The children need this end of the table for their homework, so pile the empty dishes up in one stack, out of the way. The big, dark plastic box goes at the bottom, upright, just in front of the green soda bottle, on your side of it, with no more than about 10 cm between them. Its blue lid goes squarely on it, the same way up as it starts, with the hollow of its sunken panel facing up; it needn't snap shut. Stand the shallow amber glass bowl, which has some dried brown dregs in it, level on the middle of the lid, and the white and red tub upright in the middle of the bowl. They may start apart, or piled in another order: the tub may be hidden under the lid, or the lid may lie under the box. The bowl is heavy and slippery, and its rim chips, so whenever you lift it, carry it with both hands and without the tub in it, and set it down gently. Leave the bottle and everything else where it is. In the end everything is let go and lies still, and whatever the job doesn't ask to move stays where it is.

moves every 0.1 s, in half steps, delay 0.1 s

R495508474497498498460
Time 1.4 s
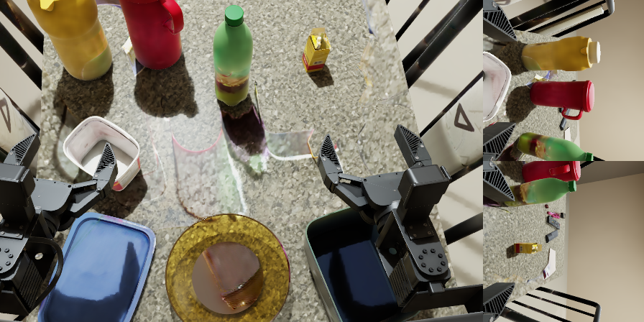C568 R553662335485523596599501515108e569658187 L443669333514529595599499486108e427658189

R490516447493496496460
R483530411486494492460e554454425
R477538386484492488460e569434408
R472544371480488486465
R472546367479490488475
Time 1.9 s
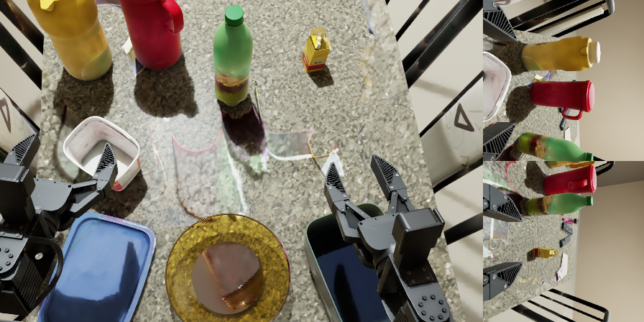C568 R549667316483532593598496520055e577648173 L443669333514529595599499486108e427658189

R475544366481492489487
R472546364479490488500e548386419
R472546367478490489500e550386436
R473542374480490490500
R479534403485494494500
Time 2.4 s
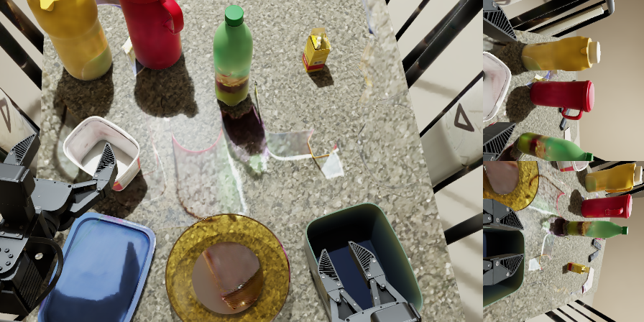C568 R543676285480548585595489528036e586625153 L443669333514529595599499486108e427658189

R484524430489494496500
R493512465495496497500
R498504487
hold
hold
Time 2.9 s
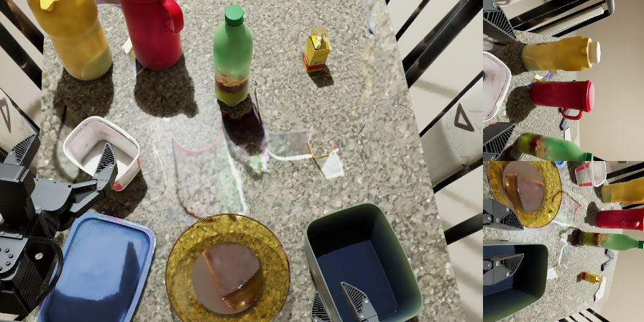C568 R541680273479554582594488532036e589614149 L443669333514529595599499486108e427658189

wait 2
R497516510
R493534519
R493540528
R493540531
R493534528
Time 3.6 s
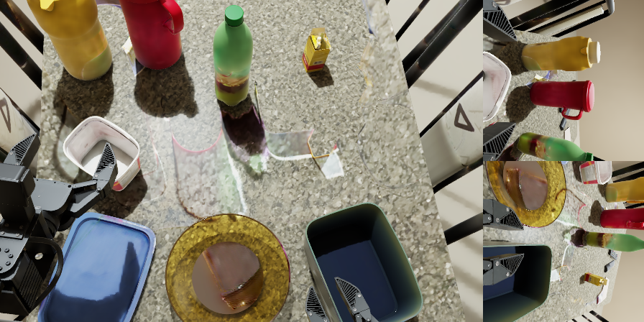C568 R540687276480554582594487532036e588620152 L443669333514529595599499486108e427658189

R495532525
R495526520
R496522519
R496512511
R497504505
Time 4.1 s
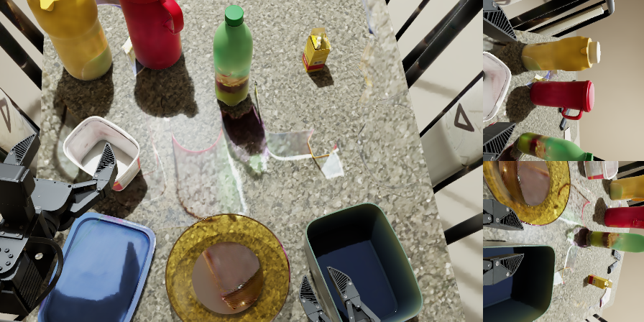C568 R539694281480554582594487532036e586628156 L443669333514529595599499486108e427658189

hold
hold
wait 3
R500500500497500501464
R500500500497500501464
R501494503502502501474
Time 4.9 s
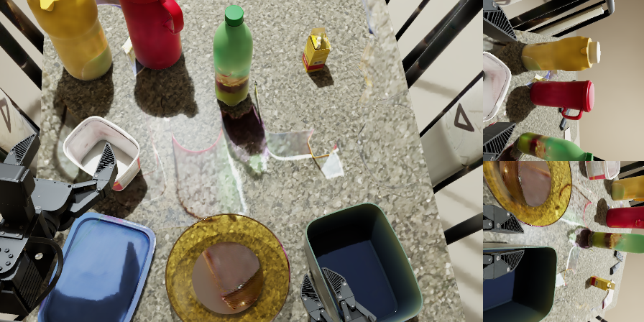C568 R539695281479555581594488532016e586629156 L443669333514529595599499486108e427658189

R500498500500500500494
hold
hold
hold
R497478505
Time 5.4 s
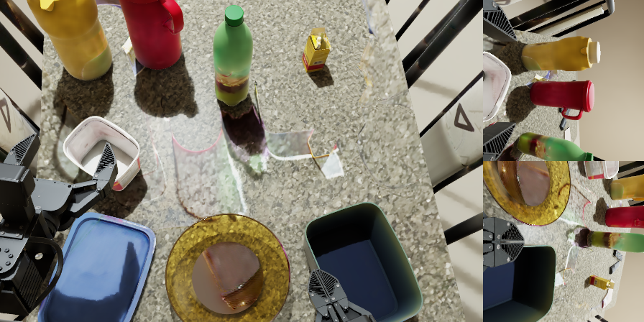C568 R539694282479555581594488532003e586630157 L443669333514529595599499486108e427658189

R495456509500498500498
R475460546502482501498
R456480578502468501498
R450480607505462499498
R445484612505460499498
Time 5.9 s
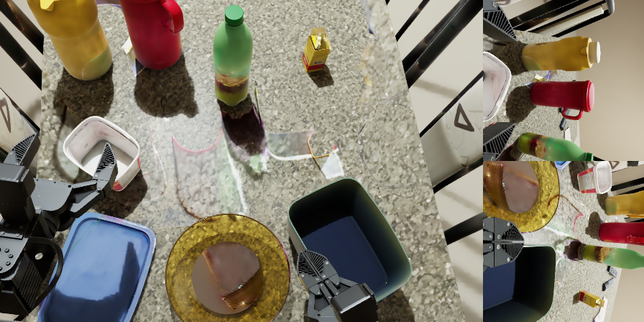C568 R532689291466556576588490547003e590637167 L443669333514529595599499486108e427658189

R439486606505458499498
R435488597504454500498
R434490584504452500498
R436492576504452498498
R433494558504452498498
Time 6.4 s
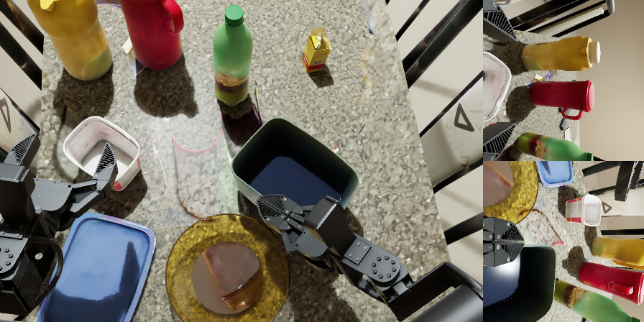C568 R515688312437555556561490578003e597649202 L443669333514529595599499486108e427658189

R433492546503452499498
R436496525503454499498
R441496513503456499498
R455500506501468498498
R468498507503478499498
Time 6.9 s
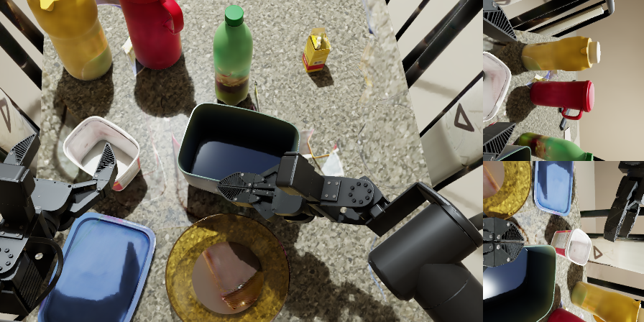C568 R498688318420554526524489596003e597648227 L443669333514529595599499486108e427658189

R482498503500488500498
R495500504
hold
hold
hold
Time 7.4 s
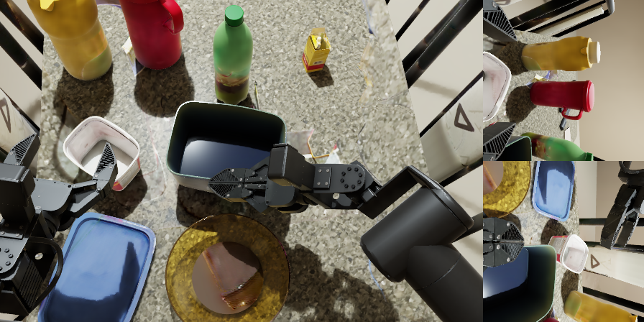C568 R495687319419554520517489598003e595648232 L443669333514529595599499486108e427658189

R500512500
R503524499
R504528498
R502526497499502497498
R500520500
R498516499
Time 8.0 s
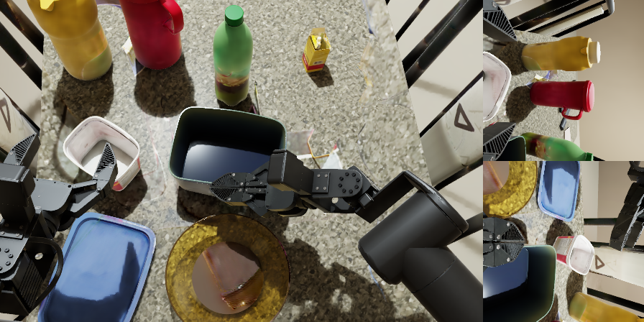C568 R496692318419555520517489598003e595648232 L443669333514529595599499486108e427658189

R500510500
R500504500
hold
hold
R500500500500500500526 L500500500500500500460
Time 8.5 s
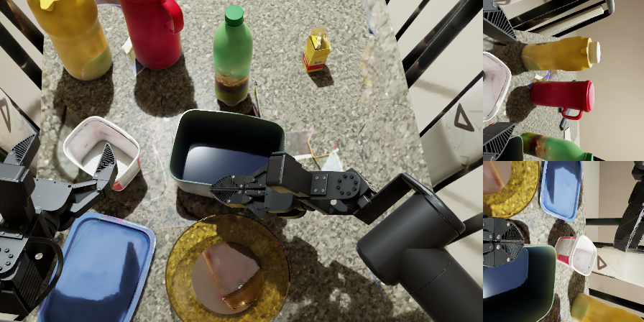C568 R496694318419555520517489598003e594649231 L443669333514529595599499486108e427658189

R500500500500500500526 L500500500500500500460
R500500500500500500521 L500500500500500500460
R500500500500500500508 L500500500500500500460
L500500500500500500466
L500500500500500500476
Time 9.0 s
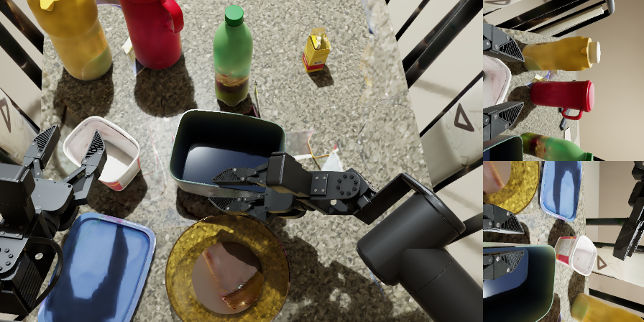C568 R496694318419555520517489598027e594649231 L443669333514529595599499486055e427658189

L500500500500500500488
hold
hold
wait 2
R509480496 L509512477495502501500
R519458492 L516524454489504503500
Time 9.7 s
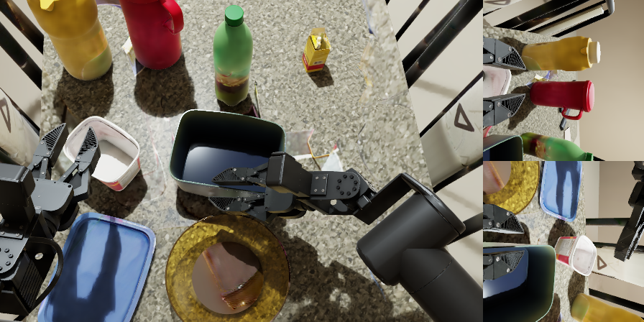C568 R496693318419555520517489598027e595649231 L443670332514529595599499486038e426658187

R528440484496506502500 L528540419481506505500e465470446
R530434476494514506500 L536552396474506505500e459460436
R531454463488528509500 L544558384471508506500
R532478450481540512500 L546556383471510506500
R531494440477542514500 L546558381471510506500
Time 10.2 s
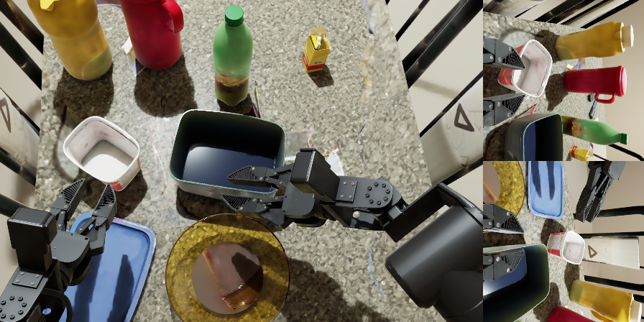C568 R503680313420553530533497594027e600647221 L451681310516548586598500481038e421650175

R531498437478542517500 L543558381473508507500
R531502440478544517500 L542556383474508505500e477452453
R532504438476546516500 L543552388472508504500e476456462
R534502439476546516500 L532540415479508504500
R533502441476544516500 L525526443487506502500
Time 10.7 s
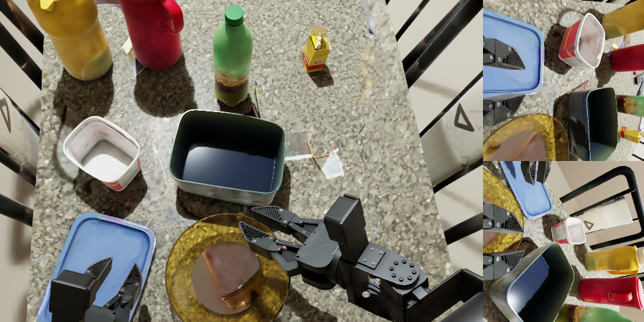C568 R511679299430549551566520572027e592649192 L461695283518567571597500475038e417640163

R533508441476544516500 L510514471493502500500
R531510440476546516500 L506504490
R532516438475546518500
R531520437475544518500e452434401
R534530439476544516500e468424413
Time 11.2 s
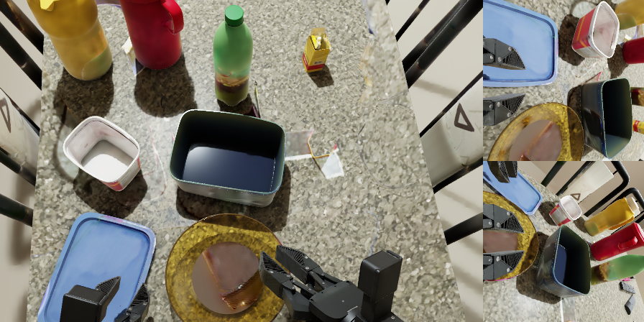C568 R519681286447552567584542534027e573642163 L463697277519571568596500473038e416638161

R533538436476544513500
R526544436476542516500
R523546442478540517500e467432450
R520540454482530510500e499452471
R508530463486518508500 Le488498504
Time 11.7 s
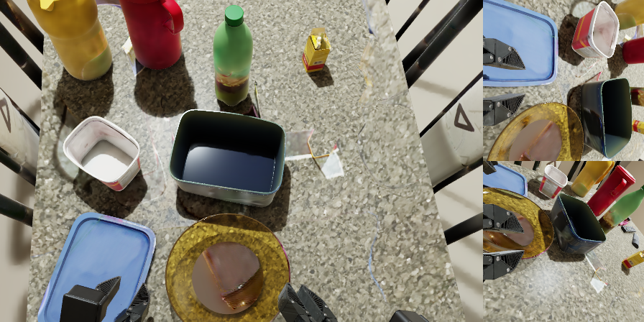C568 R528690273467559574583556493027e563625146 L463697277519571568596500473038e416638161

R502514480492508505500 Le488498504
R500506493e510494499
Re513498501
hold
hold
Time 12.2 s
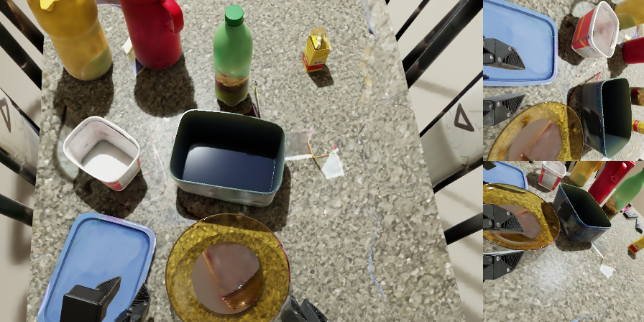C568 R529692270470561573581557485027e563622145 L463697277520571568596499473038e415638161

hold
hold
hold
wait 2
L501522503
L500544507
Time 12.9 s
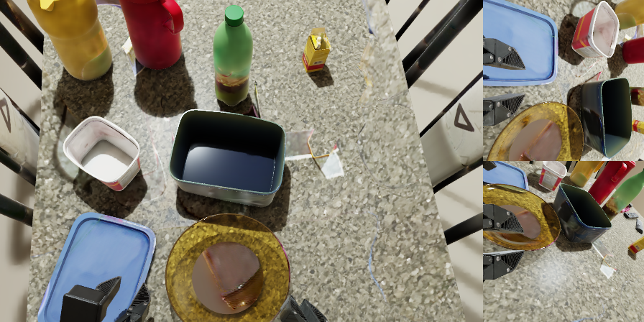C568 R529692270469561573580558485027e563622145 L463698277519571568596500473038e415638162

L503554507
L505548508499502502500
L506536506
L507524504
L506512501
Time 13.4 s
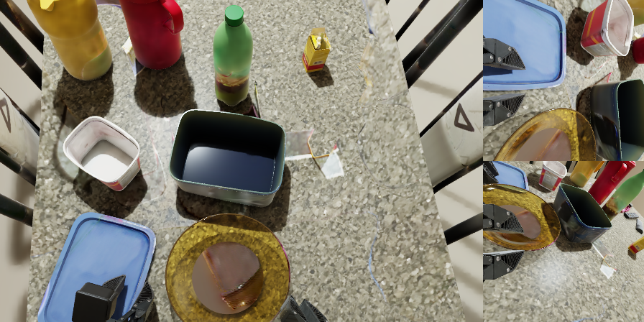C568 R529692270469561573580558485027e564622145 L463708280519571568596501473038e415640164

L505504499
L504502498
L504502498
L504502498
L504502498
L504502498
L504502498
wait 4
L501502498500500500462
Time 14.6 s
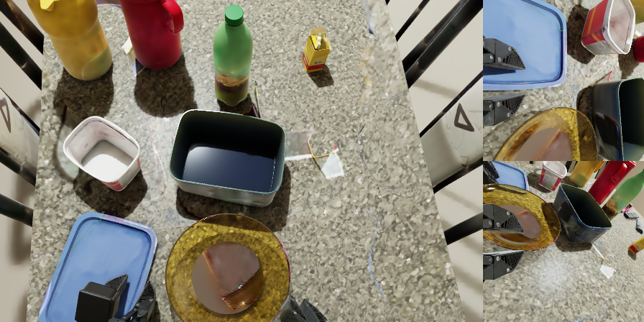C568 R529692270469561573580558485027e564622145 L463709280519571568596501473038e415641165

L500500500500500500462
L499502497498500499472
L498504496498500499484
L498504496500500500484
L498504496499500502484
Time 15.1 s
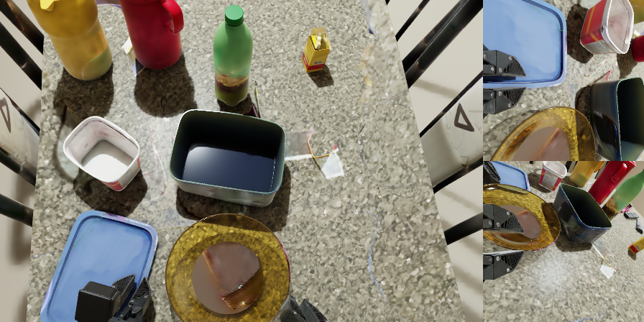C568 R529692270469561573580558485027e564622145 L464709280520570569596500473017e415641165

L498484496500500504490
L498464496499500509490
L497442501507500523490
L499430506513502536485
L505414515512504531487
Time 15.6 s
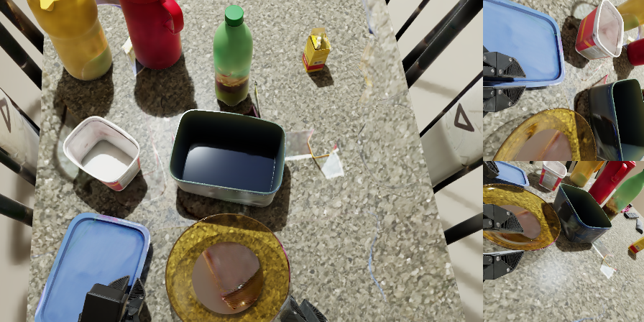C568 R529692270469561573580558485027e564622145 L462702279509571570595514473013e416642166

L503402523511504521488
L504402537510510511488
L510414541506516501490
L523430544505528499490
L531444542505538499490
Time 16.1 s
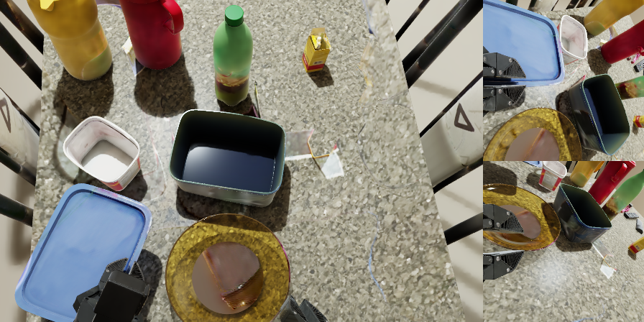C568 R529692270469561573580558485027e564622145 L465684283509570571589526463012e414650179

L536458540507544500490
L535464542508546502490
L543474537506550501490
L547474538506552501490
L547480538505552503490
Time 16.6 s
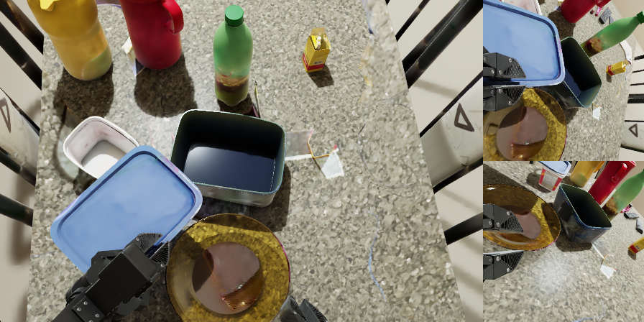C568 R529692270469561573580558485027e564622145 L477677290540568561566525429012e397647204

L549480539506552501490
L547486542506552501490
L545492546506552501490
L542500555506552501490
L539508563503552502490
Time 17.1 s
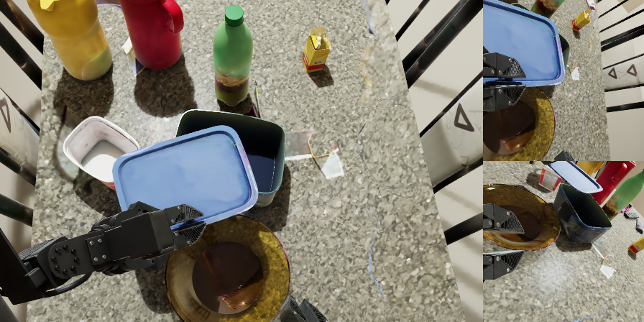C568 R529692270469561573580558485027e564622145 L492674298565567536524526407012e385633228

L535520574503548502490
L533526585504546500490
L522526569503534499490
L515518553503522499490
L510506527503512499490
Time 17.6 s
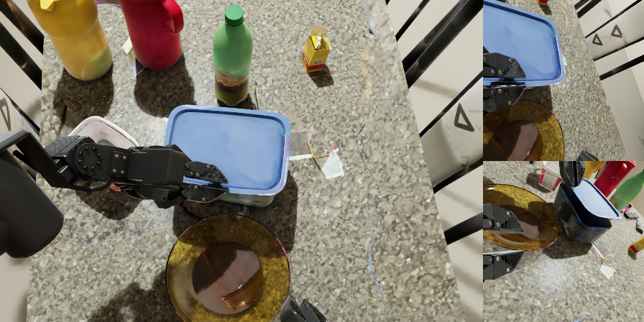C568 R529692270469561573580558485027e564622145 L500681314574567508486527405012e393633246

L504498512
L501494503
L502494501
L502494501
L502496501
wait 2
L496510502502498501490
L491524504
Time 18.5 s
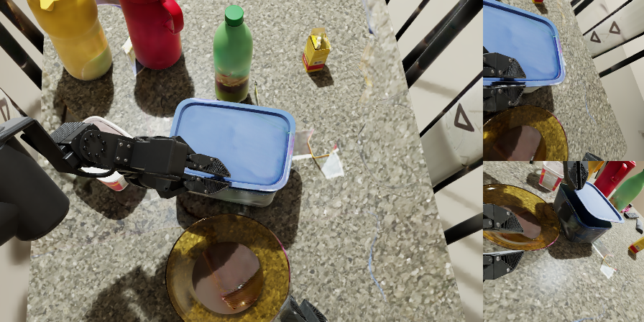C568 R529692270469561573580558485027e564622145 L500681317574567507483529406012e395633248

L491530499
L491532499499498502490
L497526498
L499522497
L499514497
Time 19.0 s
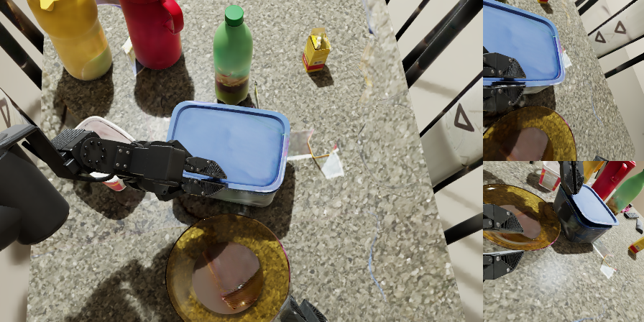C568 R529692270469561573580558485027e564622145 L499686317574567508483530406012e396634247

L499508497
L499506497
L499506497
L499506497
L499506497
L500504500
hold
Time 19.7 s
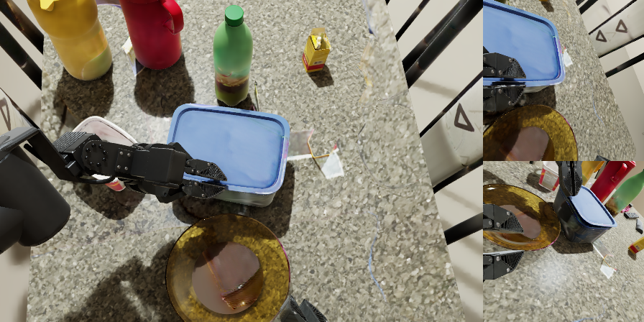C568 R529692270469561573580558485027e564622145 L499688317574567508483529406012e396635247

hold
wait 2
L501500498499500502517
L500500500499500502517
L500498500500502500514
L500498500502502501505
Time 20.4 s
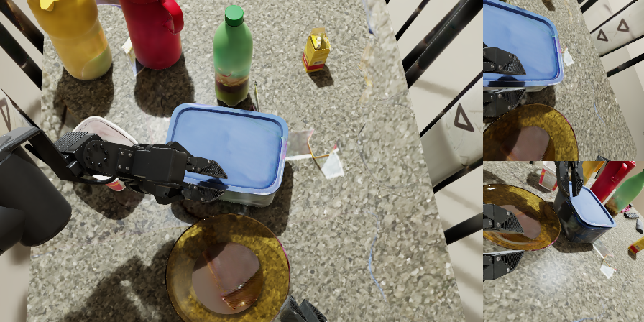C568 R529692270469561573580558485027e564622145 L499688317573567508483529406024e396635247

hold
hold
hold
L494478494498498499500
L487458487
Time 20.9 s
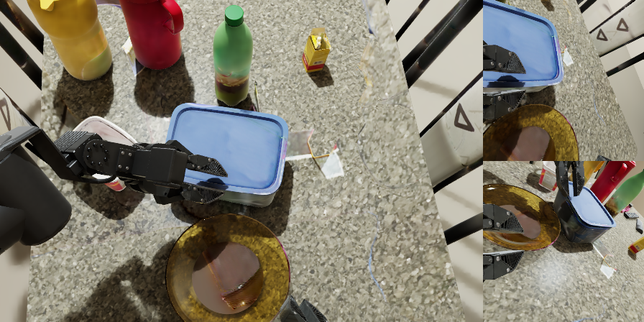C568 R529692270469561573580558485027e564622145 L499687317573568507483529406026e395635247

Re541498506 L478458482494488494500
Re555498509 L476472474488476493500
L474490466481466489500
L474496461476462486500
Re553498513 L469504458473458486500
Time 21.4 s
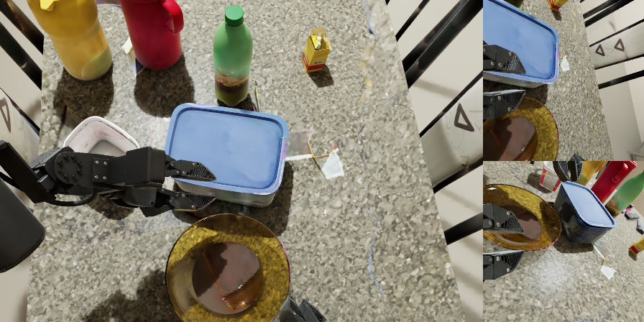C568 R528693269469561573581558486027e570622146 L494680311576563515504518402026e389632238

Re570498519 L469500458476456486500
R498502496 L470502456474458485500
L470504456474458485500
Re545498515 L468504460473456486500
Re551498519 L467506457473456486500
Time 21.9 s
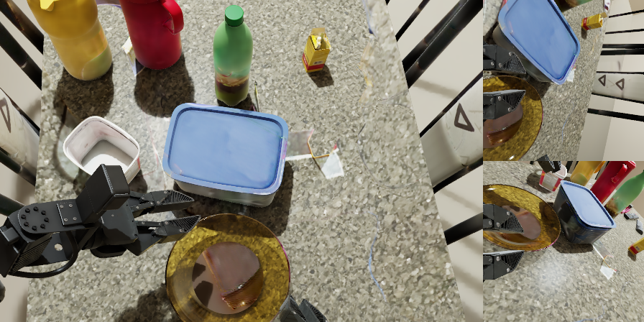C568 R529692270469561573580558486027e576622148 L487679301576557532543492410026e382632221

L467508457474458485500
L468512455474458485500
L467518457473456486500
Re530500513 L470524456472456485500
Re528500512 L472532458473456484500
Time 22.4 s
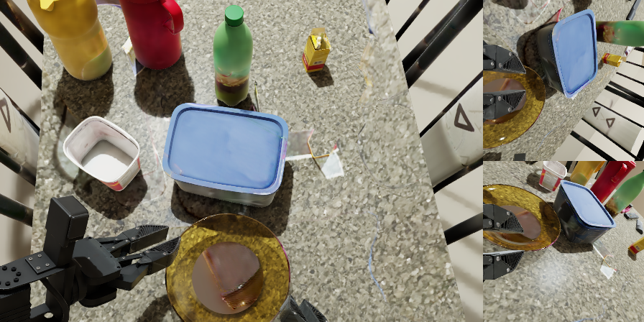C568 R529692270469561573580558485027e581622149 L480681292568557547571466439026e381630201

L470540456473456484500
L471548455474458485500
L474550459476458486500
L480540467478468489500
L484530476484478492500
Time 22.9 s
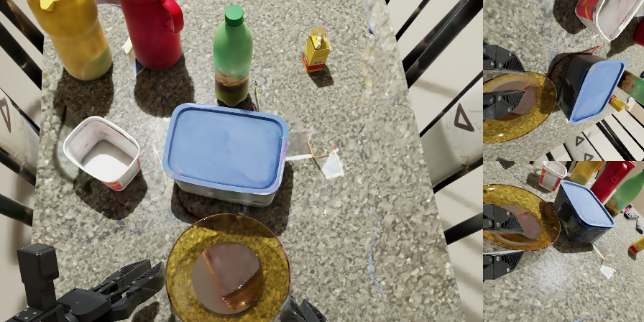C568 R529692269469561573580558486027e584622151 L473691282556560557581446478026e388630181

L488514493495488497500
L493508496
L496502500
L496502500
hold
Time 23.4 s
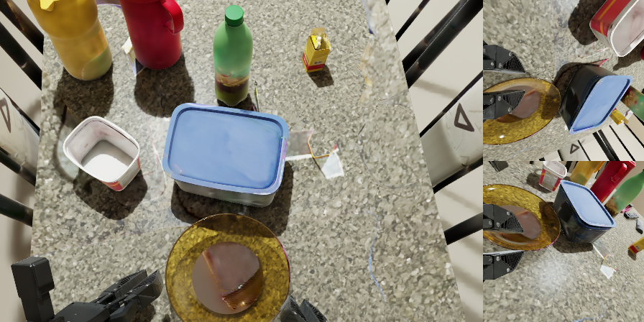C568 R529692269469561573580558485027e584623151 L472694280553561559581443486026e391631177

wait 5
R493514519 L512516514
R486528538 L525532532
R485532549 L532536536
R485530549 L532532536
R485524540 L529526529
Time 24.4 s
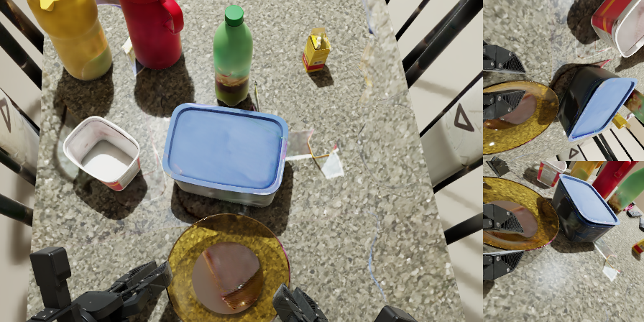C568 R526698276469562572581557485027e582631156 L476700285553561559581443487026e395637181

R487520534 L524522526
R491510518e507518520 L515512514
R498502508e512506512 L507504504
hold
hold
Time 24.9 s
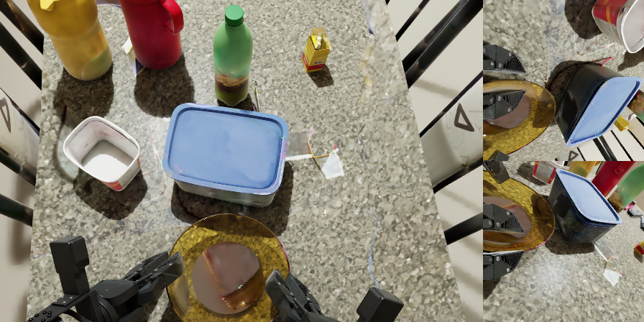C568 R524702281469561573580558485027e581638161 L479703289553561559581443486026e399643185

hold
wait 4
R498500499501500498472 L500500500500502500473
R500500500501500498472 L500500500500502500473
R500500500500502500482 L500498500500500500482
R497496501501500503491 L500500500500500500489
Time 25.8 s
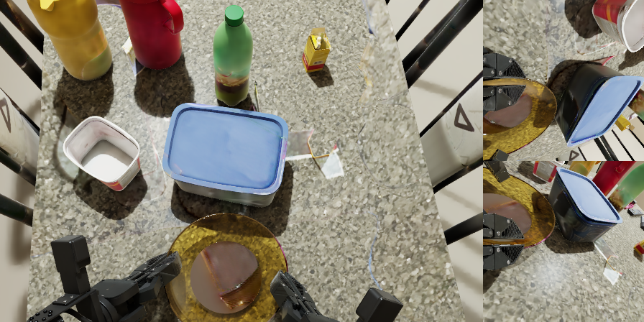C568 R525702281470562573581557485009e581638161 L479704289553561559581443486011e399643185

R497496501502500501491 L500500500500500500489
R497498501502500501491 L500500500500500500489
R497478501 L500480500
R497458501 L500460500
R500434504 L500434504
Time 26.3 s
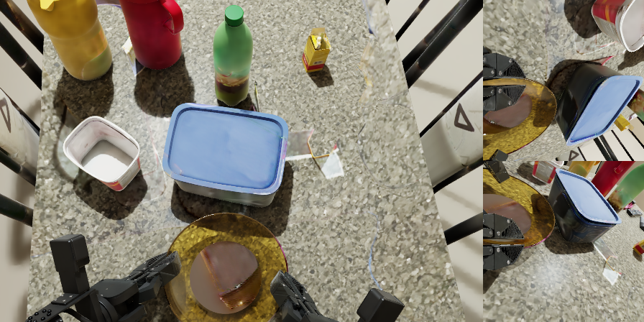C568 R525700281470561573581557485009e581637161 L479701289553561559581443487011e398643185

R499422506 L501424505
R500412516 L501414514
R499412521 L501412522
R498424543e518534548 L500424542
R499440560e514552571 L500442558
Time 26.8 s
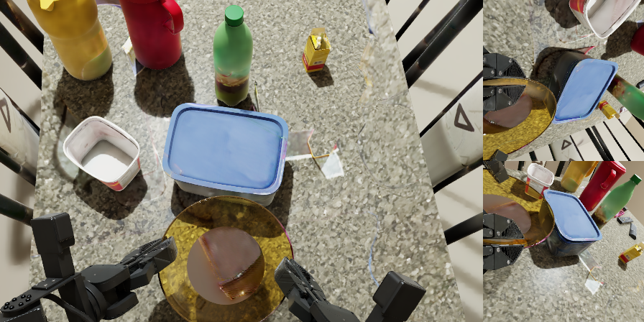C568 R525681284470562572580557484009e584638164 L479683292553562558581443487011e395642190

R498460578 L500462577
R501474589 L502476587
R499484599 L501486596
R500488605 L501490603
R499492607 L501494603
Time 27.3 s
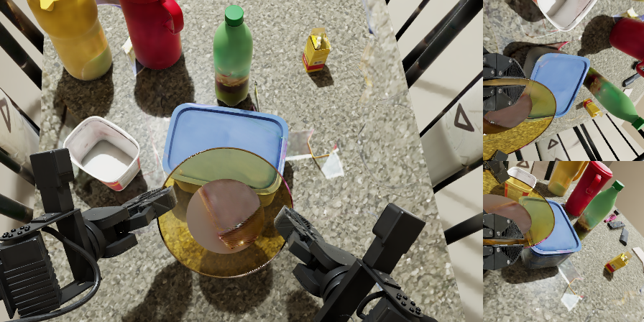C568 R524675303470562572580557485009e584652186 L479677312553562558581443487011e397647210

R499492607 L501494603
R500492605 L502494602
R501492603 L502494602
R500492582e502500583 L501494580
R501492561e507496562 L502494559
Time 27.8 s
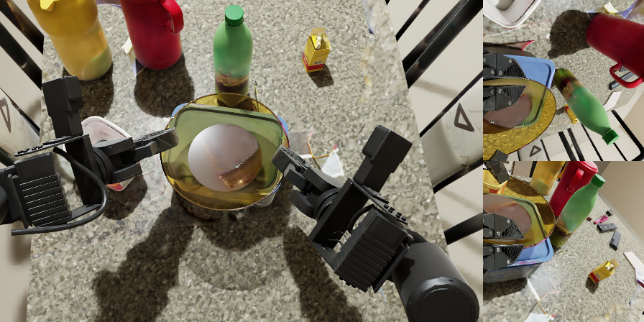C568 R524675328469561573580558485009e581658210 L479677336553561559581443486011e403649230

R499496532 L503498530
R500498512 L504498509
hold
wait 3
R502514501 L503514499
R502530501 L504530500
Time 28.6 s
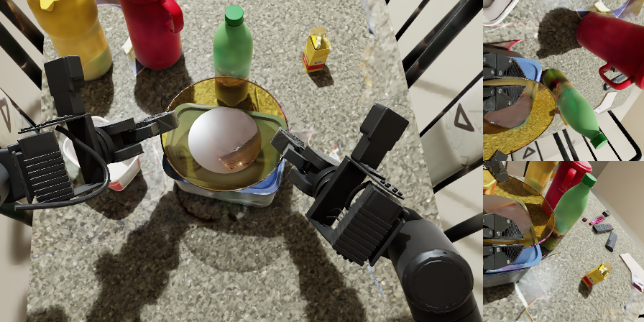C568 R524675334470561573580558485009e581658217 L479676342553561559581443486011e405648236

R503532499 L505532496
R502524497 L503526495
R501516498 L502518497
R501514498 L502516497
R500512500 L502514497
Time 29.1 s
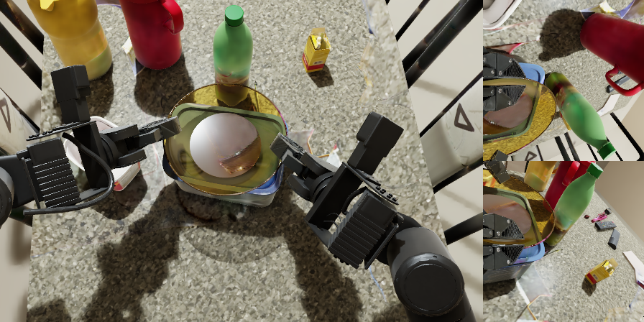C568 R524680334470561573580558486009e582658215 L479682342553561559581443486011e405649235

R500512500 L502512497
R500508500e511496502 L502508497
R501506498e511496502 L502508497
R501504498 L503506495
R501504498 L503506495
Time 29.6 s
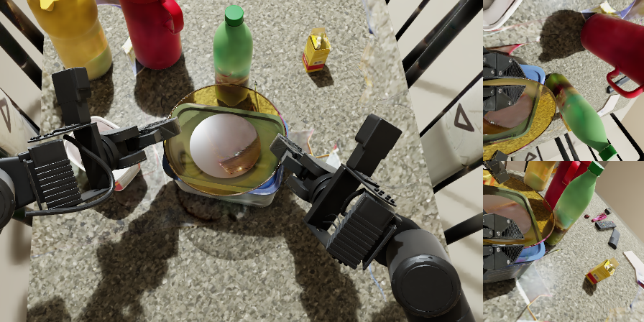C568 R524681334469560574580558486009e583658215 L479683343553561559581443486011e406649235

R501506498 L503506495
R499506497 L503506495
R499504497 L502506497
R501504498 L502506497
R501504498498500499517 L502506497498500499514
R499504497498500499517 L502506497498500499514
R501502498500500500514 L502504497498500499512
R505498503502502501505 L497498501500500500505
R505498503 L496498502
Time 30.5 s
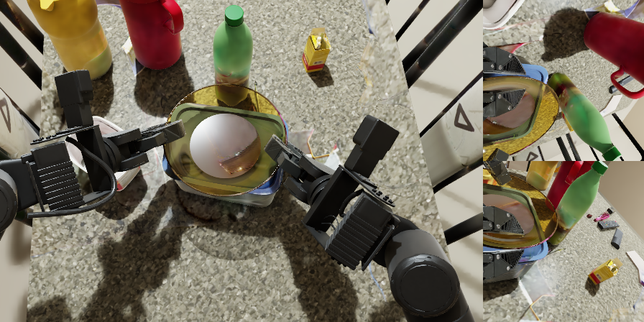C568 R524682333469561573580558486024e583658215 L480684342553561558581443486023e406649234

L496498502
L496498502
L496498502
R509482482 L487484487
R514468464 L474470473
R530460450 L465462465503504507500
R539458442 L462462463507506511500
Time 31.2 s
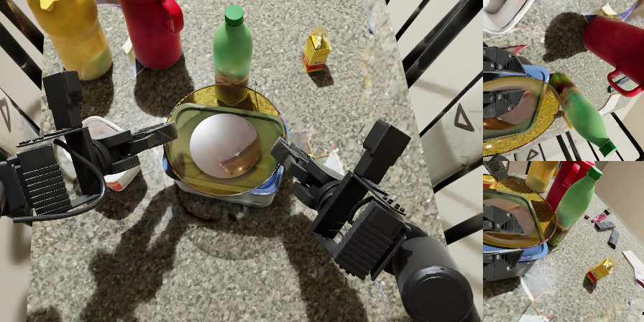C568 R526677329469560574580559485024e585656211 L476680338553561558581443486024e402648232

R564454436 L463464469515512521500
R579452431 L467472469521518531500
R571462447 L469478470523524535500
R551474461 L470484468524526538500
R526488480 L466498471525524540500
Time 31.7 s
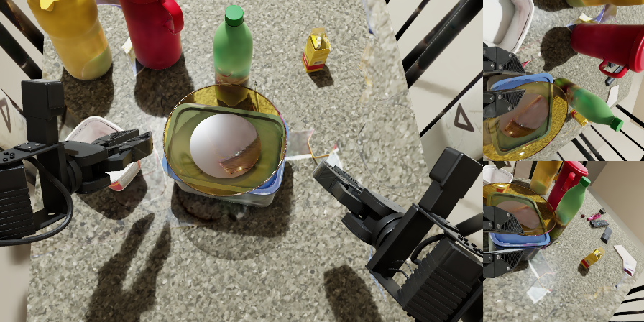C568 R541666315469560574580559485024e597649198 L467673331547564561588468466024e391641227

R510500492 L470508468526524539500
L475528464522524537500
L478538463521524536500
L483536469514518527500
L492530474509514517500
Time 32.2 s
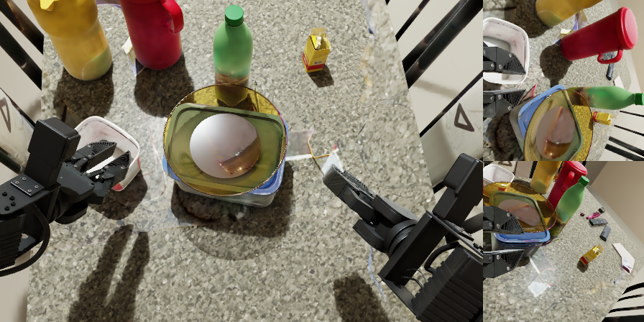C568 R543665313470561573580558485024e599647195 L458676325538564567583508446024e382631221

L499516486505508508500
L502508489
L503502495
L504500498
L504500498
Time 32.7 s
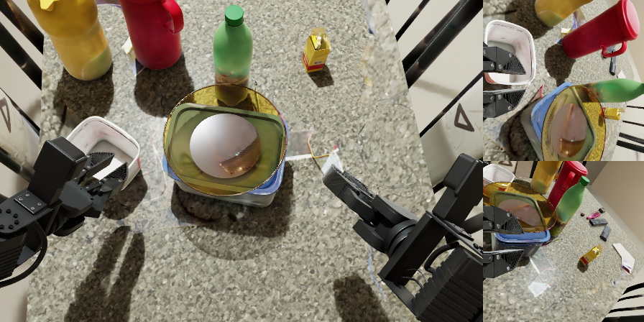C568 R543665313470561573580558485024e599647195 L457679323538564567580514442024e380629219

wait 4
L504520509500500500510
L508540519500500500510
L511552521498500499507
L512552523
L510546522
L508540519
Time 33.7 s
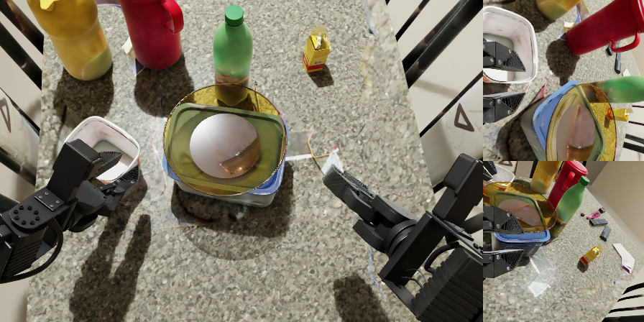C568 R543665313470561573580558485024e599647195 L459689327538564567580514442032e384634221

L506534517
L505530515
L503516511
L500504504
hold
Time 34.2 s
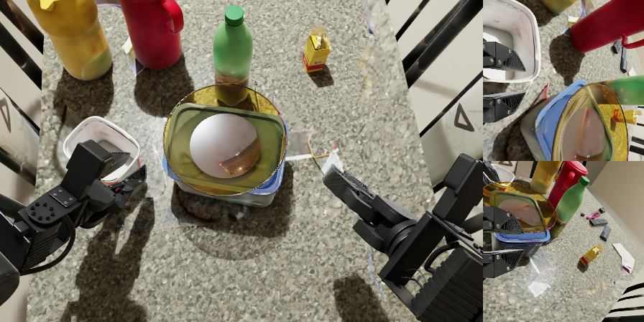C568 R543665313470561573580558485024e599647195 L461696330538564567580514442032e387638222

hold
hold
L501500503500500500467
L499500502500500500467
L499500502500500500477
L500500500500500500495
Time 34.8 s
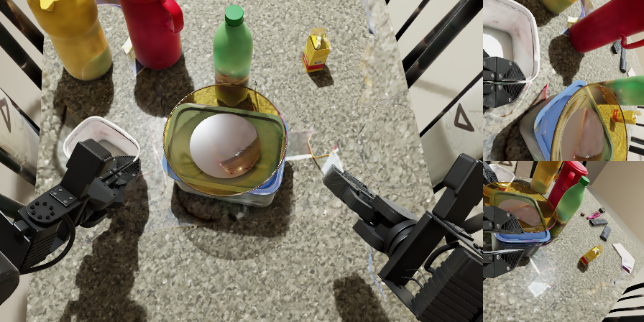C568 R543665313470561573580558485024e599647195 L461696330538564567580514442003e387638223

hold
hold
hold
L500472500
L502446501
L509402505502502501499
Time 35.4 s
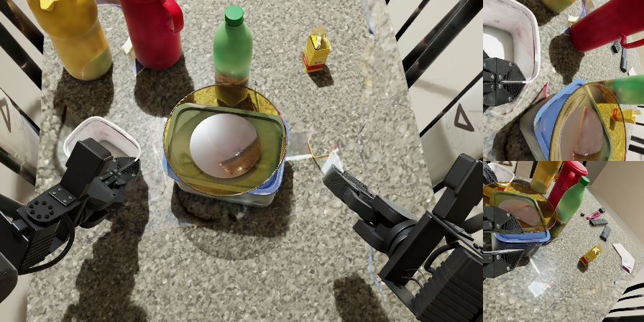C568 R543665313470561573580558485024e599647195 L461694330538564566580513441002e387637224

L516376505
L524362510504504500499
L532364510505506499499
L551386507505508499499
L568408508505510499499
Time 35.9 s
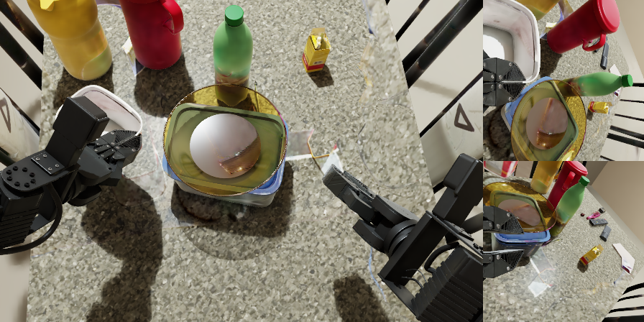C568 R543665313470561573580558485024e599647195 L467666329540565564578513439002e390636234

L597442502504514498499e550502581
L613466502503516499499e551494579
L627494494502518501499
L631502495502520501499
L617530491500518500499e548496548
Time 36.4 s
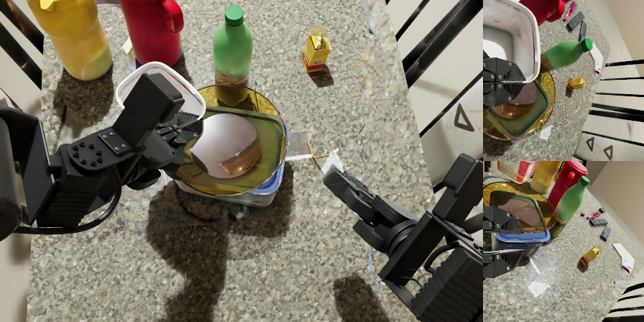C568 R543665313470561573580558485024e599647195 L493656329548564560570514430002e404638251

L602548493500516500499e530492532
L566558491498512503499
L543550491497508501499
L518526497
L507510497
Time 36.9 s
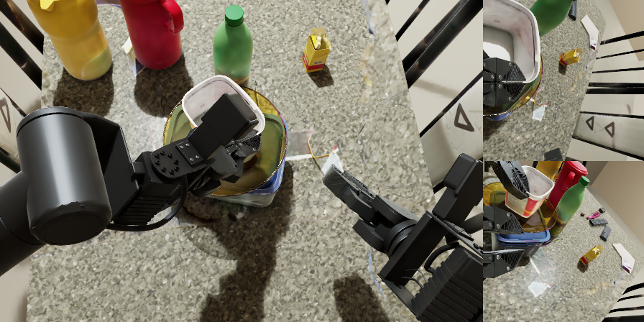C568 R543665313470561573580558485024e599647195 L512666328554564555562514423002e411639257

hold
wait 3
L502514497
L500528496499498502499
L497536493
L497530498
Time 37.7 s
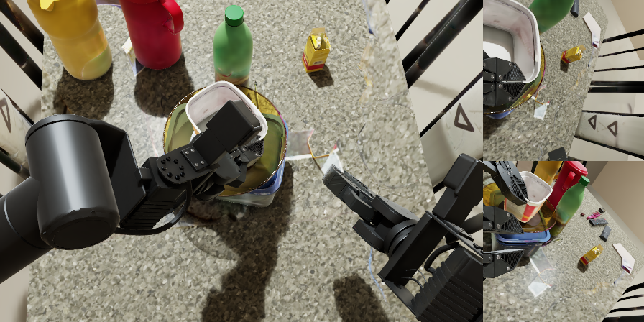C568 R543665313470561573580558485024e599647195 L513670328554564555562514423002e412640257

L497524498
L496520500
L497512498
L497506498
L496504500
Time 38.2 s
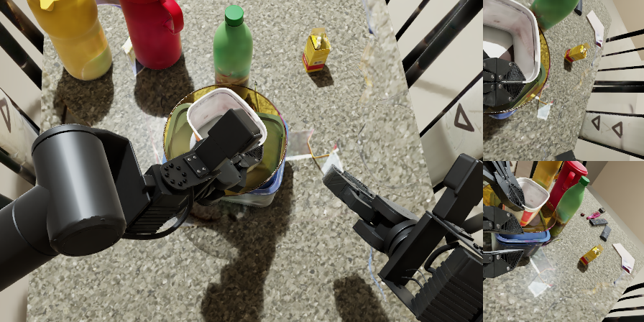C568 R543665313470561573580558485024e599647195 L513674327554564555562514423002e411640255

L496504500
L496504500
L496504500
L498504499
L498502499
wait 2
L500500500500500500527
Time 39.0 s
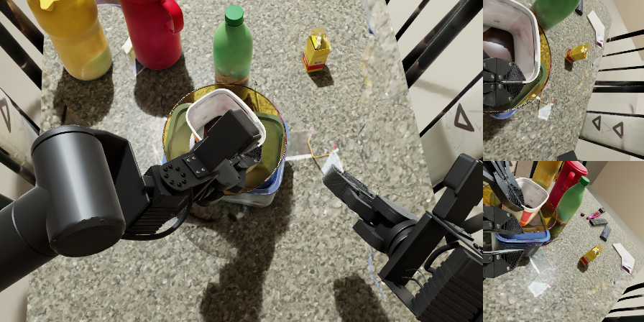C568 R543665313470561573580558485024e599647195 L513674327554564555562514423002e411640255

L500500500500500500527
L500500500500500500521
L500500500500500500508
hold
hold
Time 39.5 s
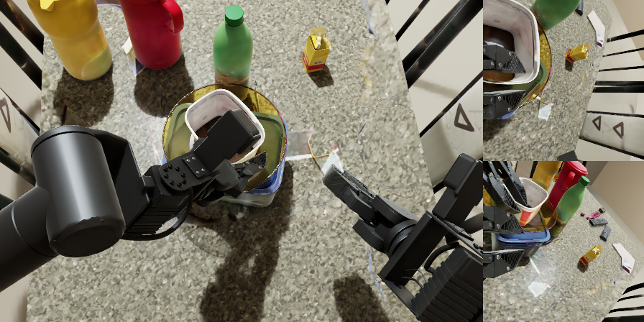C568 R543665313470561573580558485024e599647195 L513674327554564555562514423027e411640255

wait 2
L495478492
L490456485
L477436477
L466432468
L445438456
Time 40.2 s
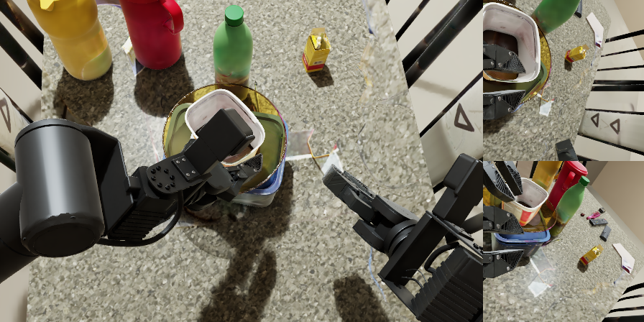C568 R543665313470561573580558485024e599647195 L509666322553565554562513423027e409639254

L430442446e421462472
L438456456e418450477
L453464474
L480478486
L493490500
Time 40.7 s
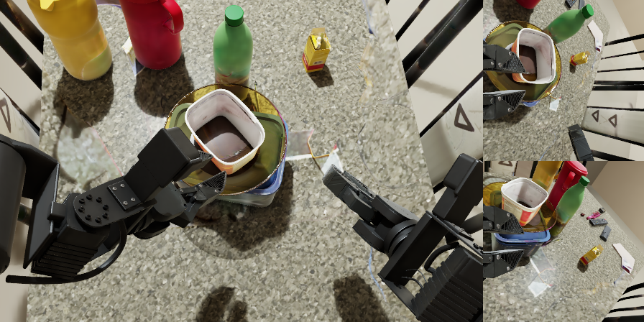C568 R543665313470561573580558485024e599647195 L496656311553565554562513423027e396633249

hold
L502496501
L502496501
L502496501
hold
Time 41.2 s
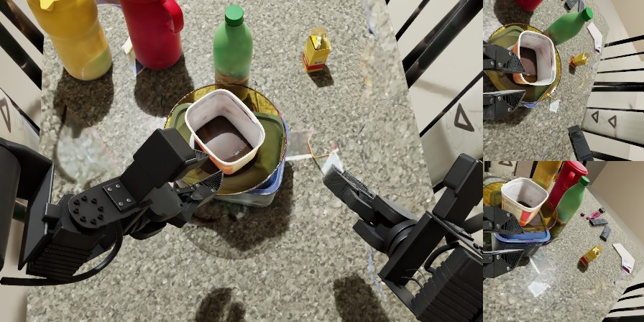C568 R543665313470561573580558485024e599647195 L495655311553565555562514423027e395632249

hold
hold
hold
hold
hold
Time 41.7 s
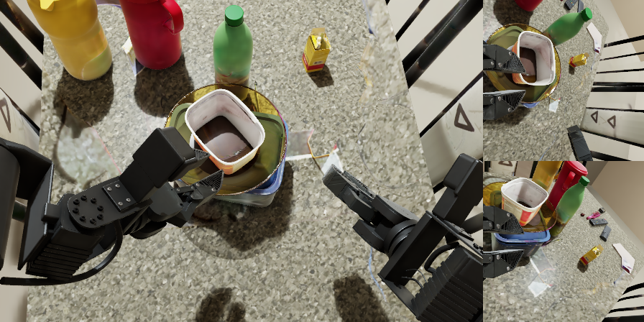C568 R543665313470561573580558485024e599647195 L495655311553565555562514423027e395632249

hold
hold
hold
hold
hold
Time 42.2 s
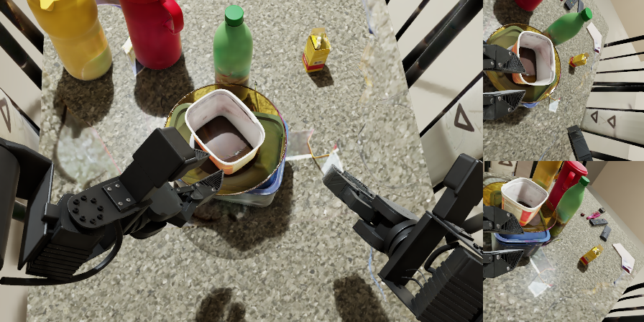C568 R543665313470561573580558485024e599647195 L495655311553565555562514423027e395632249

done
